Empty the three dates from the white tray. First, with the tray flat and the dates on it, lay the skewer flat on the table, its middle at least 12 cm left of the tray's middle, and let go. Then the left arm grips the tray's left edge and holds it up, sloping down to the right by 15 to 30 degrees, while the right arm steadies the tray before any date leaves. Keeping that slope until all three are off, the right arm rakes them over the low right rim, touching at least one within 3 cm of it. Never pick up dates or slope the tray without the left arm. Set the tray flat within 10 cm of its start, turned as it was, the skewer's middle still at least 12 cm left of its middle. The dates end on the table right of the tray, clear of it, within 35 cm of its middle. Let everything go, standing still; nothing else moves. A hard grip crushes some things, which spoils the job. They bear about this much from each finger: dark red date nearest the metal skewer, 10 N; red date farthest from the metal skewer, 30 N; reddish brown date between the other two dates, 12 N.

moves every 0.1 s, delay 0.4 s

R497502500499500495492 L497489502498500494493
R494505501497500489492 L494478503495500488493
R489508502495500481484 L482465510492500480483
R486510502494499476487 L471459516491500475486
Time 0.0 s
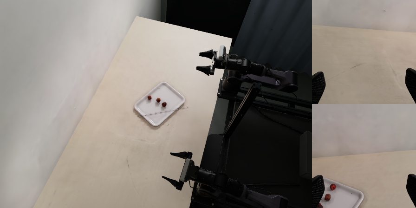C560 R554762470403510522523512596100 L512772333411527537534485593100

R483513502495498473481 L463466530495501470482
R482515503497498472487 L461476542500500468489
R481517503500495472483 L466490555504498468485
R481518503503492473489 L471500564505497468490
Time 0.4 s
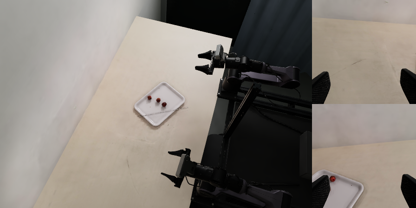C560 R552764470405524521525513596084 L509765335417543535533486594084

R480519502506487475484 L480509571505495469487
R480520501506484476489 L487515574504493471492
R478520500506481479485 L498522576502491473489
R478520499505479480490 L505526575500491475492
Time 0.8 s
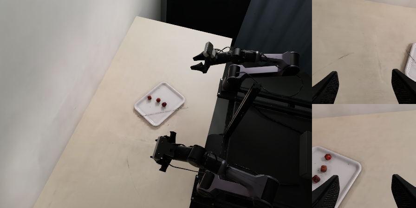C560 R547770471417553517526509596060 L497756349437569536527477593063

R476520499504477483485 L512530572498490478490
R475520499503475485489 L517533569496490480493
R472521500502473489484 L523537565494489483490
R471523500500472491489 L527539562493489485493
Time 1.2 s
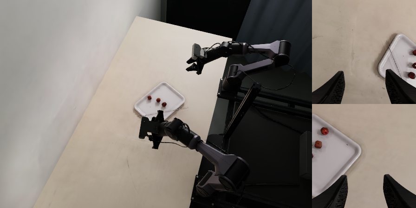C560 R541776471432572508509497600041 L493762374460585535512467594048

R468525501499471494485 L531543557492489487491
R466527502497471497490 L534546554491489488494
R470525502496476499488 L530541541491491491494
R475522502495480501493 L524534530492493494500
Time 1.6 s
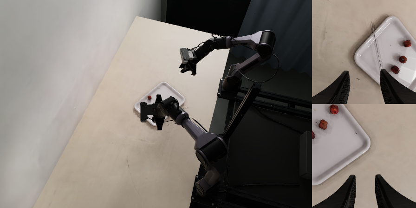C560 R533784471445583493481495598020 L498774397476593528495471595036

R485513500496488501500 L513519515494496497500
R492506499497494501500 L505508507497497499500
R497500498498497500500 L501502501
R498499499
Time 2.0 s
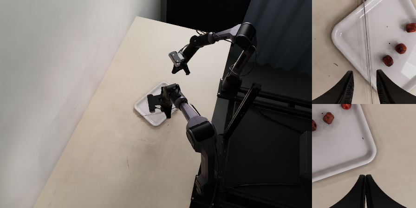C560 R523793473453585477454498589000 L509788414486597517483480597027

R498499499
hold
hold
hold
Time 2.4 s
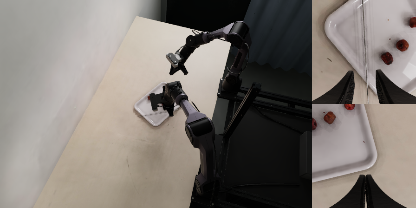C560 R520796473454585473448499585000 L511792417487598515480483596026

hold
hold
hold
L497518503
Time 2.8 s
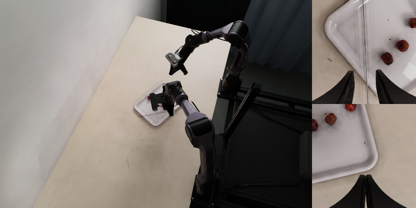C560 R520796473455584471447501585000 L511792417486598514479484596026

L494537505
L491551506
L489557506500499500500
L490552506
L489547505
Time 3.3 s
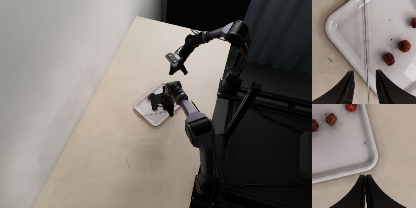C560 R520796472455584471447501585000 L511794417487598513480485597026

L492532504
L493519502
L495508500
L496506499
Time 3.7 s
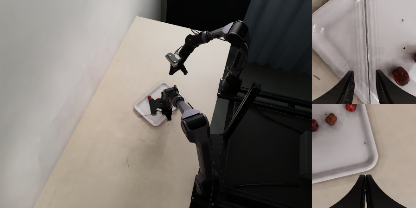C560 R520796472455584471447501585000 L509811419487599511480486597026

L496506498500499500474
L496506498500499500474
L497506498501499500488
L497505499
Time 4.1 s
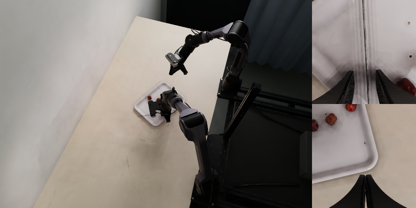C560 R520796472455584471447501585000 L508816421487598512480485597026

L498504498
L500504496
L501497496
L501490496
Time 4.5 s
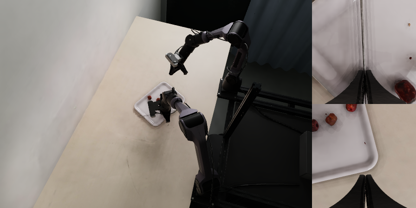C560 R520796472455584471447501585000 L507817421486598513479484597002

L501479495
L501467496
L501469498
L501473503
L501480505
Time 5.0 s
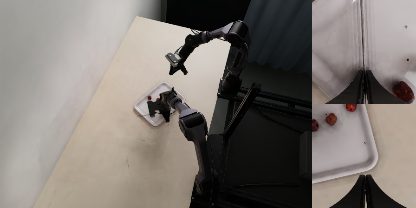C560 R520796472455584471447501585000 L507817421486598514479484596002

L501484505
L501484506
L501484506
L501486505
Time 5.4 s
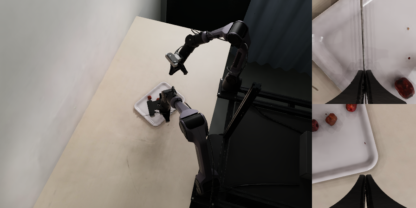C560 R520796472455584471447501585000 L507813419487599510478487597002

L501492503
L501497501
hold
hold
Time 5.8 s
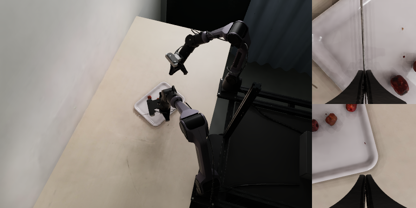C560 R520796472455584471447501585000 L507810420486598512479485597002

hold
L501501481499498500499
L503502461499496500499
L505505447500494500499
L503506444501493500499
L501506444501493501499
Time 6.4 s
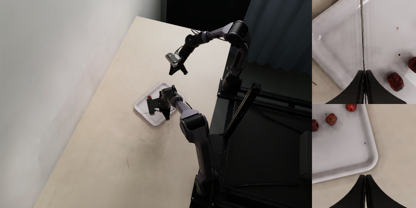C560 R520796472455584471447501585000 L507809420486598513479485597002

L501505444501493501499
L501507447501493501499
L501510451501494501499
L500519467501496501499
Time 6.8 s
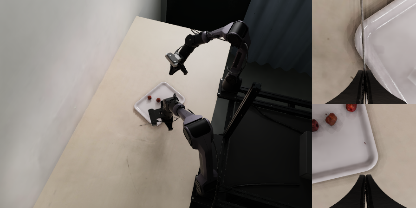C560 R520796472455584471447501585000 L509809403487599510473487595002

L500528481
L499527493
L499524497
L500517497
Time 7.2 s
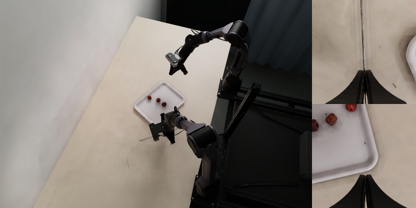C560 R520796472455584471447501585000 L511811386487599510466486593002

L500512496
L501509495498499500534
L501508495498499500534
L501508495498500499524
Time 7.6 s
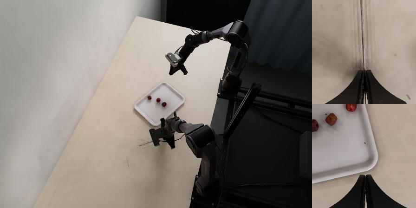C560 R520796472455584471447501585000 L510816383485598512466484593002

L501508495498500499505
L502508495
L502508495
L502507495
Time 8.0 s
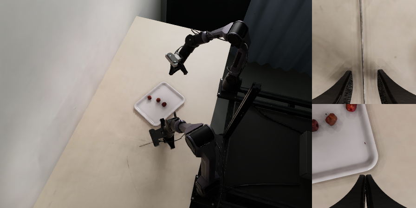C560 R520796472455584471447501585000 L510817383485598512465483592032

L502507496
L502507496
L502507496
L502507496
L502507496
L502507496
L502507496
L502507496
L502507496
L502507496
L502507496
L502507496
L502507496
L502493497503497498500
L502479498508494496500
L500474506514490495500
L498471519519488495500
L496476529521486494500
L494479535523485495500
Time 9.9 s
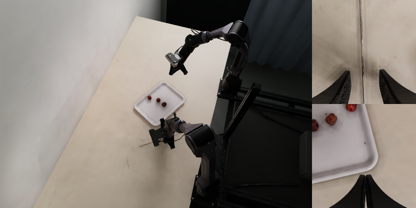C560 R520796472455584471447501585000 L510816383485598513464483592035

L492480538525485495500
L490479541526484496500
L492483528518489498500
L494489515510494499500
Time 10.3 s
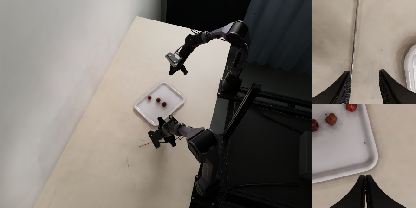C560 R520796472455584471447501585000 L510811387490596527450471582035

L497495505503498500500
L498497502
L499497502
L499497502
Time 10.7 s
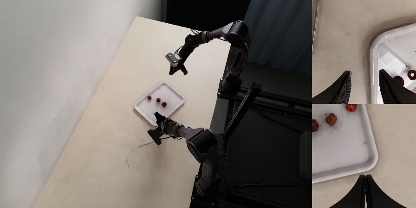C560 R520796472455584471447501585000 L508806398489587547437457565035

L499497502
L499497502
L499498502
L499498501
L499498501
L498498501
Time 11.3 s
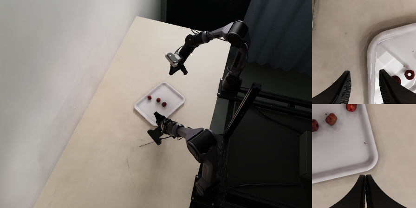C560 R520796472455584471447501585000 L508806398489587548436457564035

L499498501
L499498501
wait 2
R489512489497498498500 L496510510
R478524479493497496500 L492521520501500500500
R470532470491495495500 L492530523
R466534467490495494500 L496534521
R470532472492496496500 L500529514
R474529476493497497500 L501523509
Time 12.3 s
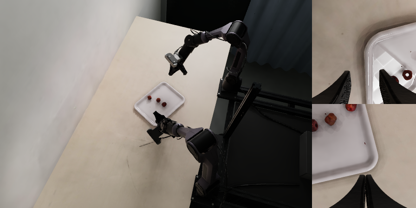C560 R518798471457585469446503584000 L506806400488586549436455563035

R483525482496498498500 L502515504500501499483
R488522487 L503513501499501499483
R493514493 L504512498498501499473
R495506496 L504510498498501499481
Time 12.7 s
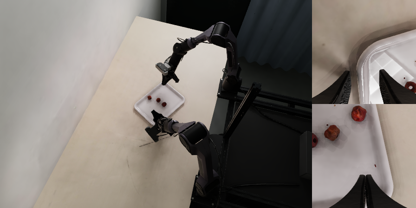C560 R509810462464584458443516580000 L504815406487586550436455562035

R497501498 L504509498498500498490
R497499498 L505508498499499497490
R498499498 L505508497499499497490
R498500498 L505508497
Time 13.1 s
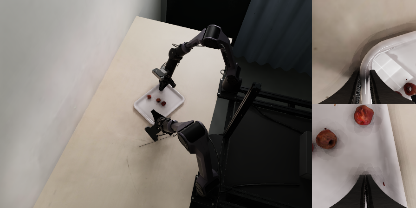C560 R506817459467583455442519579000 L504816407487585551438453563011

R499500498 L505508497
L504507496
L504507496
L504507496
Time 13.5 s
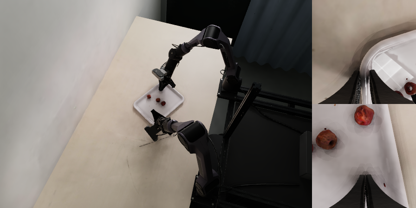C560 R505817459466583456442519579000 L503816408487585551438453563011

L503506497
L503506496
L503506496
L504506496
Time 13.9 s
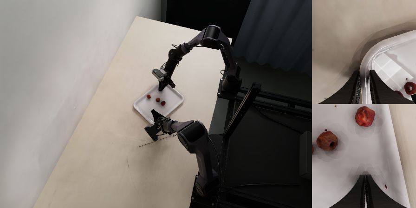C560 R505817458466583456442518579000 L503816408486585551438453562011

L503506496
L503506497
L503506497
L503506497
L503506497
L503506497
R497503502 L503500497498500498490
R494505504 L502495497497500497490
R495507504 L502490497496499496490
R496507503 L502485498496499495490
R499508501 L502482499496499494490
R500510501 L502479500496500494490
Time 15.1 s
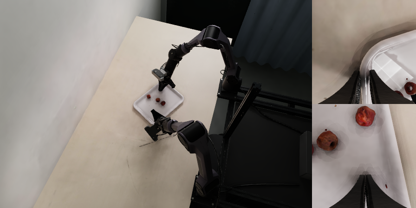C560 R505817458466583456442518579000 L503816408487585550438453563011

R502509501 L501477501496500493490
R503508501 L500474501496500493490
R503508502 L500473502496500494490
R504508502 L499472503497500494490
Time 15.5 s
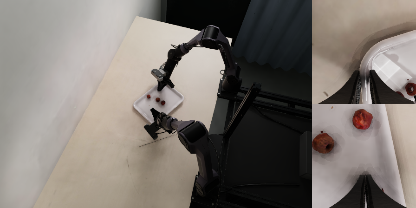C560 R503817458465582455441518579000 L503814408489588546436459565011

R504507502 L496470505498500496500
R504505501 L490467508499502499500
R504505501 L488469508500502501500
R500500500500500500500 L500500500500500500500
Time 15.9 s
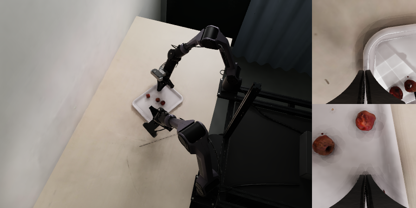C560 R503817458464582455441518579000 L504811407498592539432470567000

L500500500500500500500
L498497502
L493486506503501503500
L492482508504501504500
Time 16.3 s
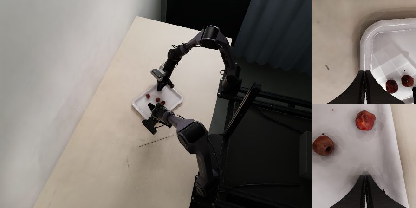C560 R503817458464582455441518579000 L504807408503594535430477568000

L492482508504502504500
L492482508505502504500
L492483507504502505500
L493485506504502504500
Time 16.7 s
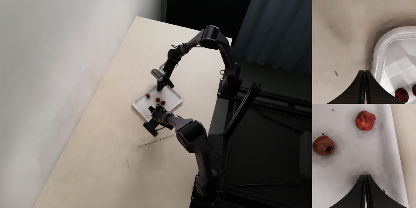C560 R503817458464582455441518579000 L506811406505595532428481567000

L495487505503502503500
L497491503502501502500
L499496501
hold
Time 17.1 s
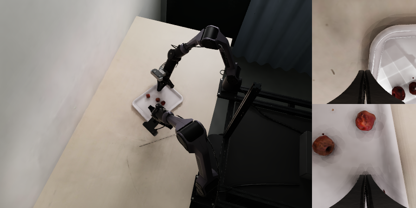C560 R503817458464582455441518579000 L505810408504594533428480567000

hold
hold
R500498500 L501501497503501504531
R500495500 L500501495505502508531
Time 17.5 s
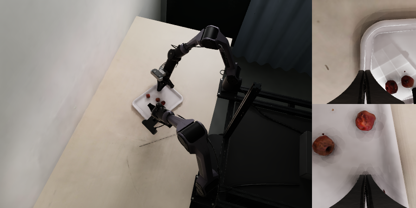C560 R503817458464582455441518579000 L504807409503593536430476567000

R500496500 L500502493509502513522
R500496500 L499503494511502516500
R500496500 L500502495511502516500
R500496500 L499502496510502514500
R500496499 L499501498507501509500
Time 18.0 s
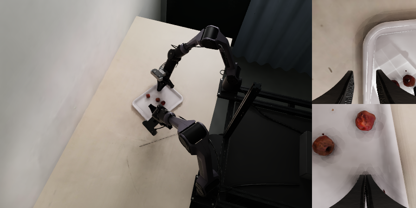C560 R503817458464582455442518579000 L504807407499593538432471568029

R500496499 L498501499503500505500
R500496499
R499497499
R500498499
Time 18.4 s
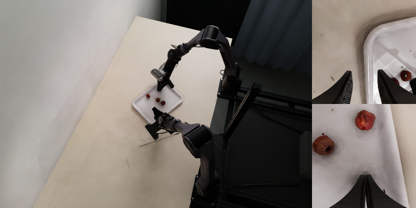C560 R503817459465582455442518579000 L505807405487587548441454566031

hold
hold
hold
hold
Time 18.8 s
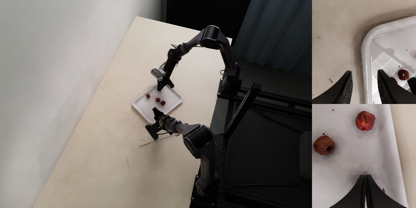C560 R503817459464582456441517579000 L504807405485585550442451565031

hold
hold
L499510507501499500500
L497519514
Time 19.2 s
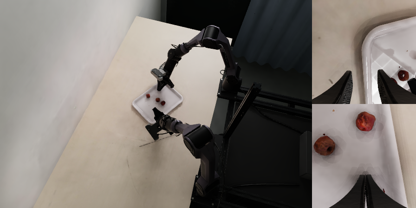C560 R503816459464582456441517579000 L504807405484585550442451565031

L496526517
L494527517
L495522514
L496518510
L498513506500500500487
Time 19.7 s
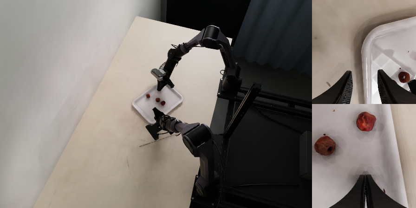C560 R503816459464582455441517579000 L504810407484585550441450564031

L500514502499500499487
L501513500498500499475
L500511499498500499482
L500510499498500499490
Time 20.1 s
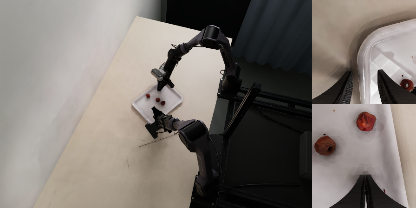C560 R503816458464582455441517579000 L503815411483584551442449563028

L501510499499499498490
L501509499499499498491
L502509498
L502509498
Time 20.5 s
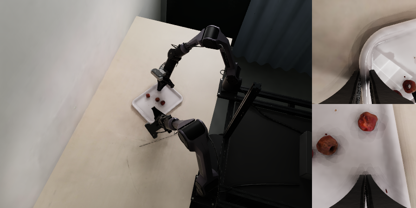C560 R503816458464582455441517579000 L502816411482584551443449564010

L502509497
L502508497
L502508496
L502508496
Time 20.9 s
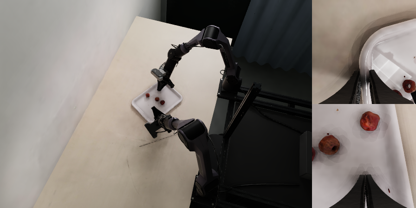C560 R503816458464582455441517579000 L502816412482584552443448563010

L502508496
L502508496
L502508496
L502508496
L502508495
L502508495
L503508495
R495502504500500499500 L501502497
R491503507500500498500 L500496499499500500491
R492504507 L499492499501499500491
R495506505 L498489500502500502491
R498507503 L498485501503500502491
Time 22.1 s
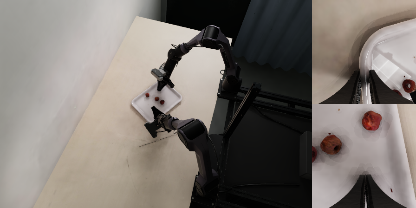C560 R503816458465582455441518579000 L502816412482583552443448563010

R498506503 L497481502504500503491
R498505503 L496477503503500502491
R498504503 L495474505503500502491
R498503503 L494470507502499501491
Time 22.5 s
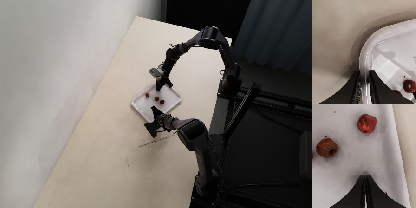C560 R501817459466582455441519579000 L502816412482584551442449564010

R498503503 L493468509501500500491
R498504503 L492466510500500499491
R499503503 L492464510499501498491
R500503502 L492464510498501498491
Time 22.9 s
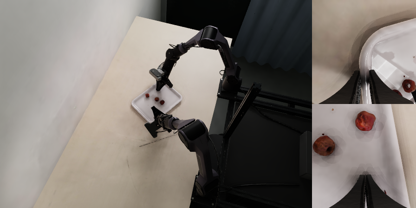C560 R501817459466582455441519579000 L502815412482584550442450564010

R501503502 L492464509498500497491
R502504501 L493467508498500497491
R502504501 L494469508498500497491
R503505501 L495474506497500497491
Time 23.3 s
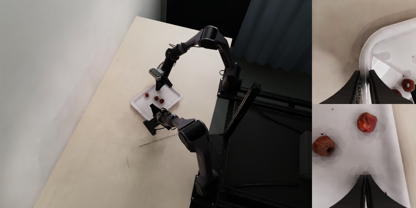C560 R501817459466582455441518579000 L501812413486588546439456566010

R504505500 L496478505496500497491
R504506500 L497482504497500497491
R504506500 L498485503497500497491
R505506500 L498487502498500498491
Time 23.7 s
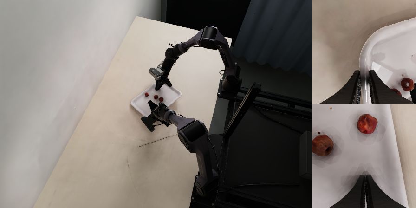C560 R500816459465582455441518579000 L500807413492591540437464569010

R505507500 L499489502499500498491
R505507499 L499491501
R505507499 L499491501
R507496498 L499492501
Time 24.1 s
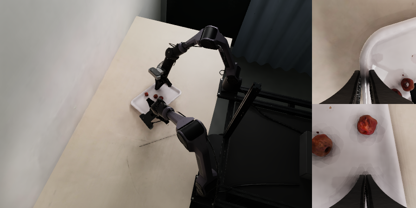C560 R499816460464582455441518579000 L500804414496593535435471570010

R508486497 L499492502
R518480482500502499500 L499492501
R528476467498502501500 L499493501
R530473457497503504500 L499494501
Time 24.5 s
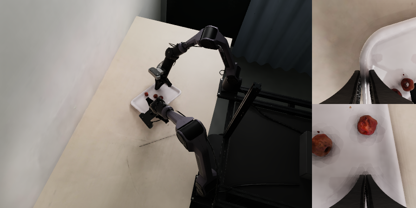C560 R499816460464582455441518579000 L500804414497594534435472571010

R528471454497503505500 L499494501
R524472456497504506500 L499495501
R520473458498504506500 L499495501
R503482462498503505500 L500496501
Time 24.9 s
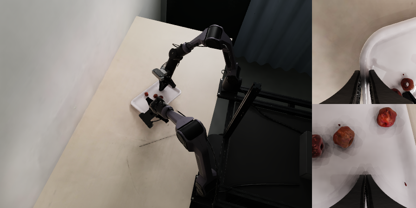C560 R507813454466583455443520580000 L500803414498594534435473571010

R487489466499502504500 L500496501
R484492479499503503500 L499497501
R488493488498503502500
R494494495
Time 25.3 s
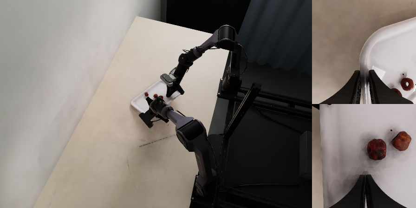C560 R516806440462581455444520581000 L500803415498594534435473571010

R495494497
R496494497
R496494497
R497495497
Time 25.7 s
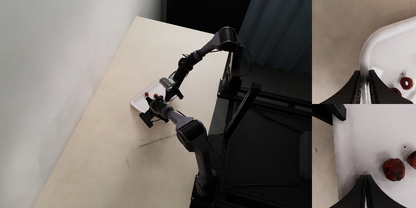C560 R513805434460580455445518581000 L500803414498594534435473571010

R497495498
R498496498
R499497499
R500498499
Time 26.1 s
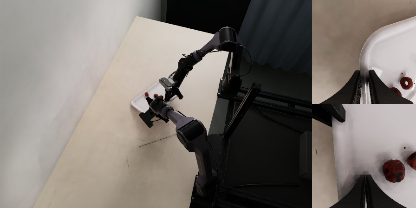C560 R513805434460580455445518582000 L500802414498594534435473571009

hold
hold
R495503498
R490508497
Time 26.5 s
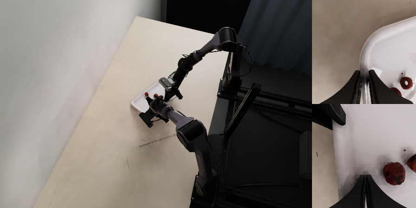C560 R512805433459579455446519582000 L500802415498594534435473571009

R485511503
R483514510
R482515516
R482515521
R483515524
R484515524
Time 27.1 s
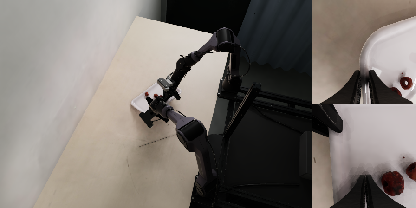C560 R509806433458578454446519582000 L500802415498594534435472571009

R484514524500497499500
R484514523499496500500
R485514523497496500500
R485514524496496500500
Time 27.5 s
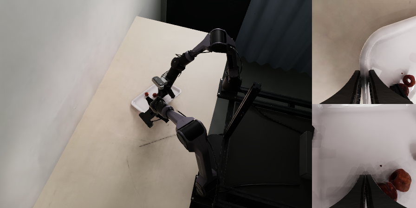C560 R502809438457578454447520583000 L500802415498594534435472571009

R485514523495496500500
R485514523495496500500
R487511522497496499500
R488508521498497499500
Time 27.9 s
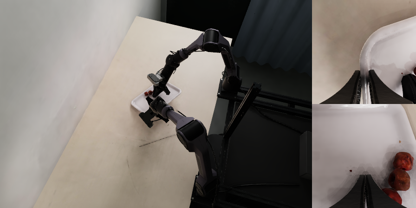C560 R495812445458577451446522581000 L500802415498594534435472571009

R489505520
R489504522
R488507526
R488510527
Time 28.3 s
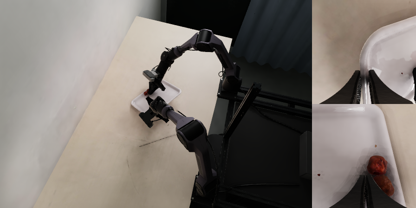C560 R489815451459573446443525578000 L500802415498594535435472571009

R490513526
R491513524
R496508518
R500503514
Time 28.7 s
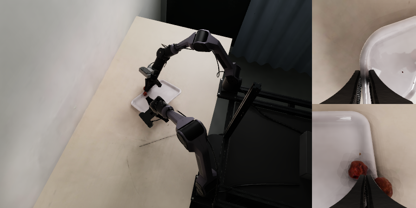C560 R483814456458572444442526577000 L500802415498594535435472570009

R511493503
R520486496
R525488483
R526493473
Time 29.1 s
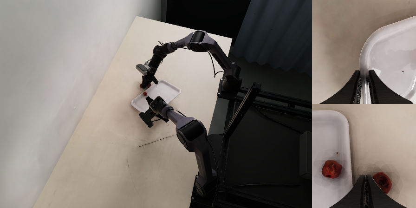C560 R479815463459573445442526578000 L500802415498594535435472570009

R519501466
R513504462
R508504462
R507504464
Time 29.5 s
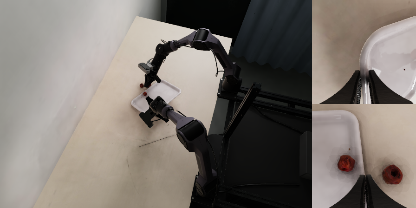C560 R485811460460573445443528578000 L500802415498594535435472570009

R505503477
R503503490
R502502499
R501502503
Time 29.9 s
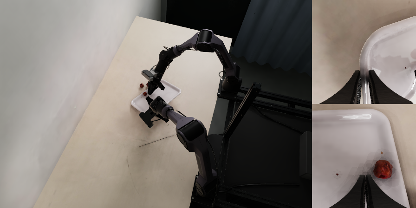C560 R489812447461573444443528577000 L500802415498594535435472570009

R502502503
R502502503
R501501502
R501501502
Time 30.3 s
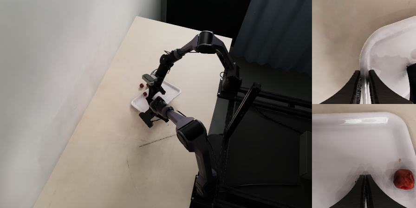C560 R490812442461573444443528577000 L500802415498594535435472570009

hold
hold
hold
hold
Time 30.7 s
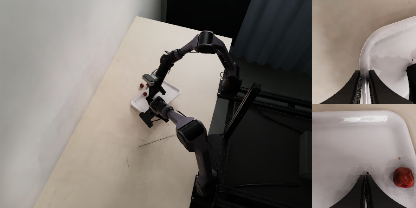C560 R490812442460574445442527577000 L500802415498594535435472570009

hold
hold
hold
hold
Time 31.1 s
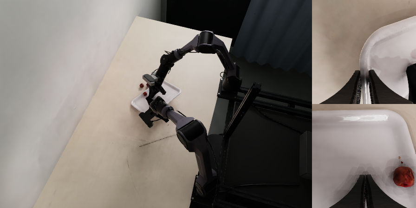C560 R490813442460574445442526577000 L500802415498594535435472570009

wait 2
R494504502
R489508504
R483511508
R482514512
R483511515
R484508516
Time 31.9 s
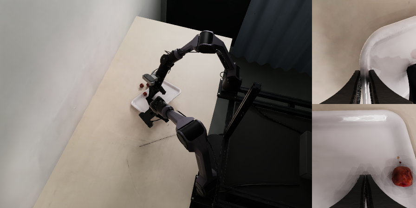C560 R490813443460574445442526577000 L500802415498594535435472570009

R485505518
R484505522
R484507526 L502501499
R483511529502503499500 L502501499
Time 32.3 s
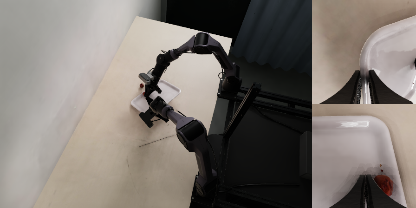C560 R484815446459573445442526577000 L499802415497594535435472570009

R485512527 L502501499
R487511520 L502501499
R492505513 L502501499
R497501508 L502501499
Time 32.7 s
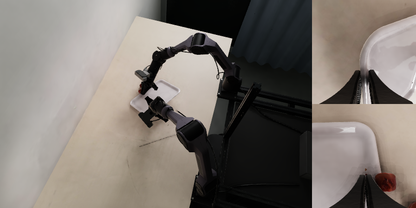C560 R478814452459572444442527577000 L499802415496593536434471570009

R511490508502498497500 L502501499
R522480510503498497500
R536475519507497496500
R544474527509497495500
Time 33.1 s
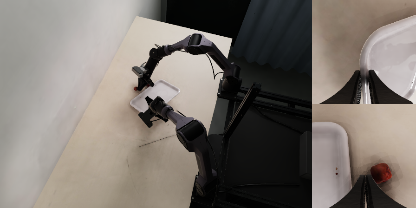C560 R473816459458572446443526578000 L499802415496593536434471570009

R548477532510497494500
R550480533511497493500
R535488522507498495500
R520496510504498496500
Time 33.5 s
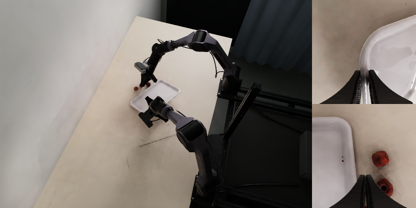C560 R480809463460576448443523579000 L499802415497593536434471570009

R509501501501499497500
R505503498
R504502498
R504501498
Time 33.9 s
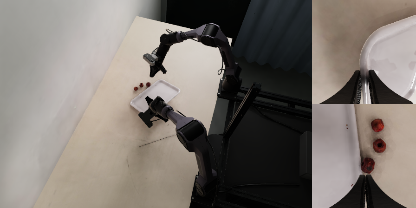C560 R492802473464582456442517579000 L499802415497593536434471570009

R503501498
R502501498
hold
hold
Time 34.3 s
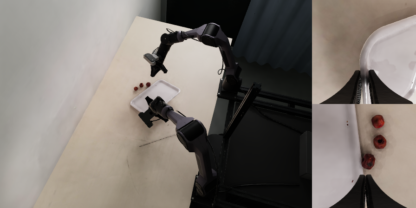C560 R493802474465583456442518579000 L499802415497593536434471570009

hold
hold
R505496499500500500514 L502501497
R510492498500500500508 L504501493
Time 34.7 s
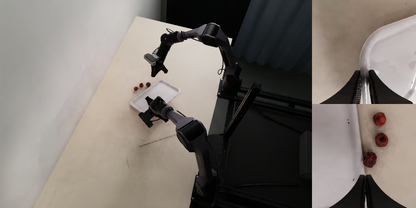C560 R494802474466583456442518579000 L499802415497593536434471570009

R518485497500500500516 L504501488
R524480497500500500511 L503501485
R529477498500500500520 L500503483501499502492
R530477499500500500514 L497506481502498503492
R525481500500500500514 L493510481505498504492
R520485500500501500508 L490513480506498505492
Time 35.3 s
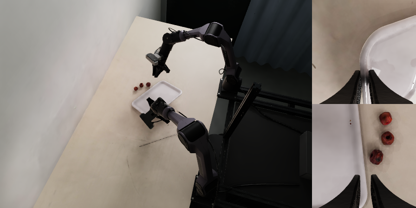C560 R498799472466583456441518579016 L501802412498594535435472571009

R512492501 L486515482507497506492
R506497502 L484516483507496506491
R501500503 L483517485507495506491
R500501503 L482517485507494506491
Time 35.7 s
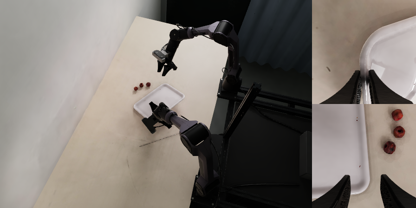C560 R507791471466583455441518578037 L503804407496593537438469572009

R500500503 L483518486507494506491
R500500503 L483519486507493506491
R500500502 L484520488504493504491
L485521490501492502491
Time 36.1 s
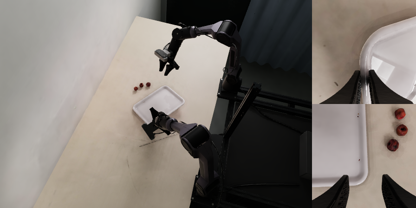C560 R509790470466583455441518579039 L502808403491589544443459571010

L485519491499492501491
L487518490497493500491
L488516488497492500491
L489514488496492499491
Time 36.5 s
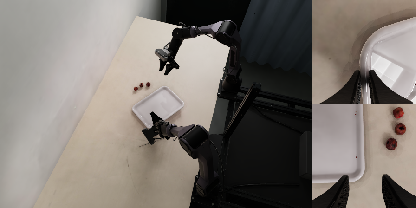C560 R509790471466583456442518579039 L501812401488585552445451568010

L489514487496492499514
L489513487496492499513
L489512488496493499510
L489505493497495501500
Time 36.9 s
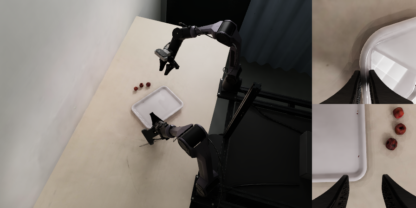C560 R509790471466583456442518579039 L500813401487584553446449567010

L490505493497497502500
L490505493497498503500
L491505493497499503500
L491505493497499503500
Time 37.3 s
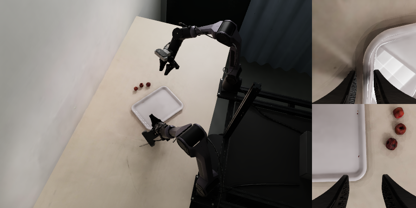C560 R509790471466583456442518579039 L501816400488584552441451565021

L491505493497499503500
L491505493497499503500
L491505493497499503500
L491505494497499503500
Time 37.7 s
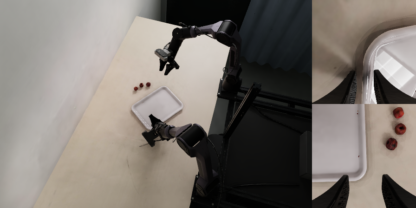C560 R509790471466583456442518579039 L501816400487584552440452564021

L491505493497499503500
L492504494497499503500
L492504494497499503500
L492504494497499503500
L492504494497498502500
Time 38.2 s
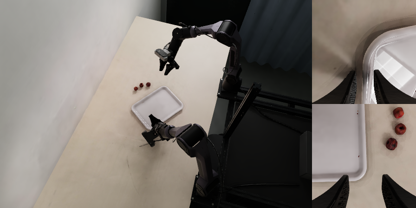C560 R509790471466583456442518579039 L500816400487584552440452564021

L492504494497498502500
L492504494497499503500
L493504494497499503500
L494504495498499503500
L494504495498499502500
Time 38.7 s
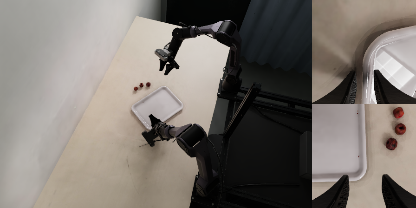C560 R509790471466583456442518579039 L500816400487585552440452564021

L495504495498499502500
L497504495
L497504495
L497504495
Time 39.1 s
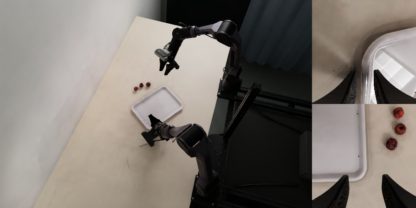C560 R509790471466583456442518579039 L499816400486585552441451564021

L497504495
L497504495
L497505495
L497504495
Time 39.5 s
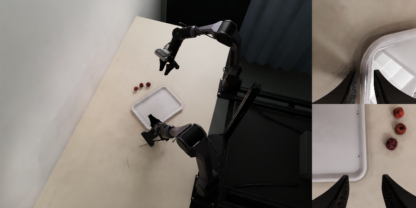C560 R509790471466583456442518579039 L499816400485584552441451564021

L497504495
L497504495
L497504495
L499498491498499501505
L500491487498499501505
L503477478498499500511
L506462475499500500509
L509453479501501500511
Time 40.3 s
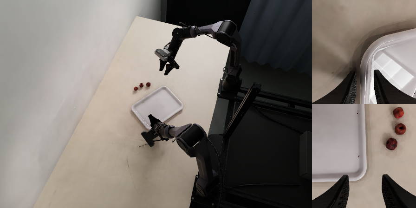C560 R509790471466583456442518579039 L499816400485584551441451564022

L510448485503502501507
L511462494503503500500
L510476500503503499500
L508485504502503499500
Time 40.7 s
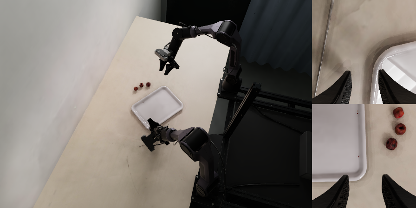C560 R509790471466583456442518579039 L498812391483587546439454564035

L506487505503502499500
L506486506503502499500
L506486506503503500500
L505488506503502500500
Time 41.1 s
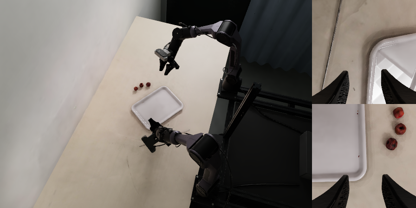C560 R509790471466583456442518579039 L500804387483587547439453565039

L503492504
L501496503
L499498503
L499498502
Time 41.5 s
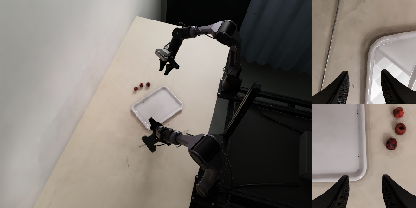C560 R509790471466583456442518579039 L500802387483586548440453564039

L500499502
hold
hold
hold
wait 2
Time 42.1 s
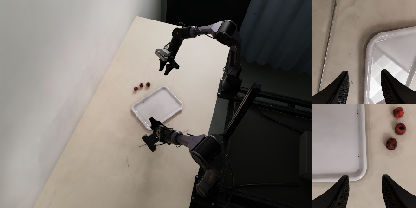C560 R509790471466583456442518579039 L501800388484586549440452564039

hold
hold
hold
hold
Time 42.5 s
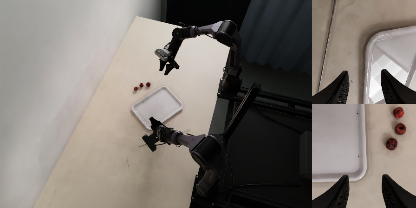C560 R509790471466583456442518579039 L501800388484586549440452564039

hold
hold
hold
hold
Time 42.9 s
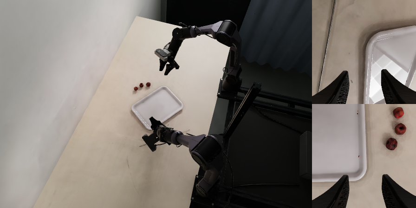C560 R509790471466583456442518579039 L501800388484586549440452564039

hold
hold
hold
hold
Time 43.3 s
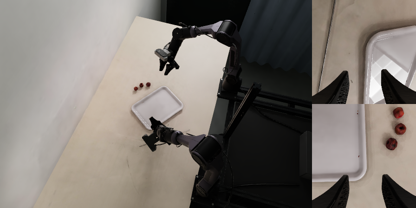C560 R509790471466583456442518579039 L501800388484586549440452564039

done
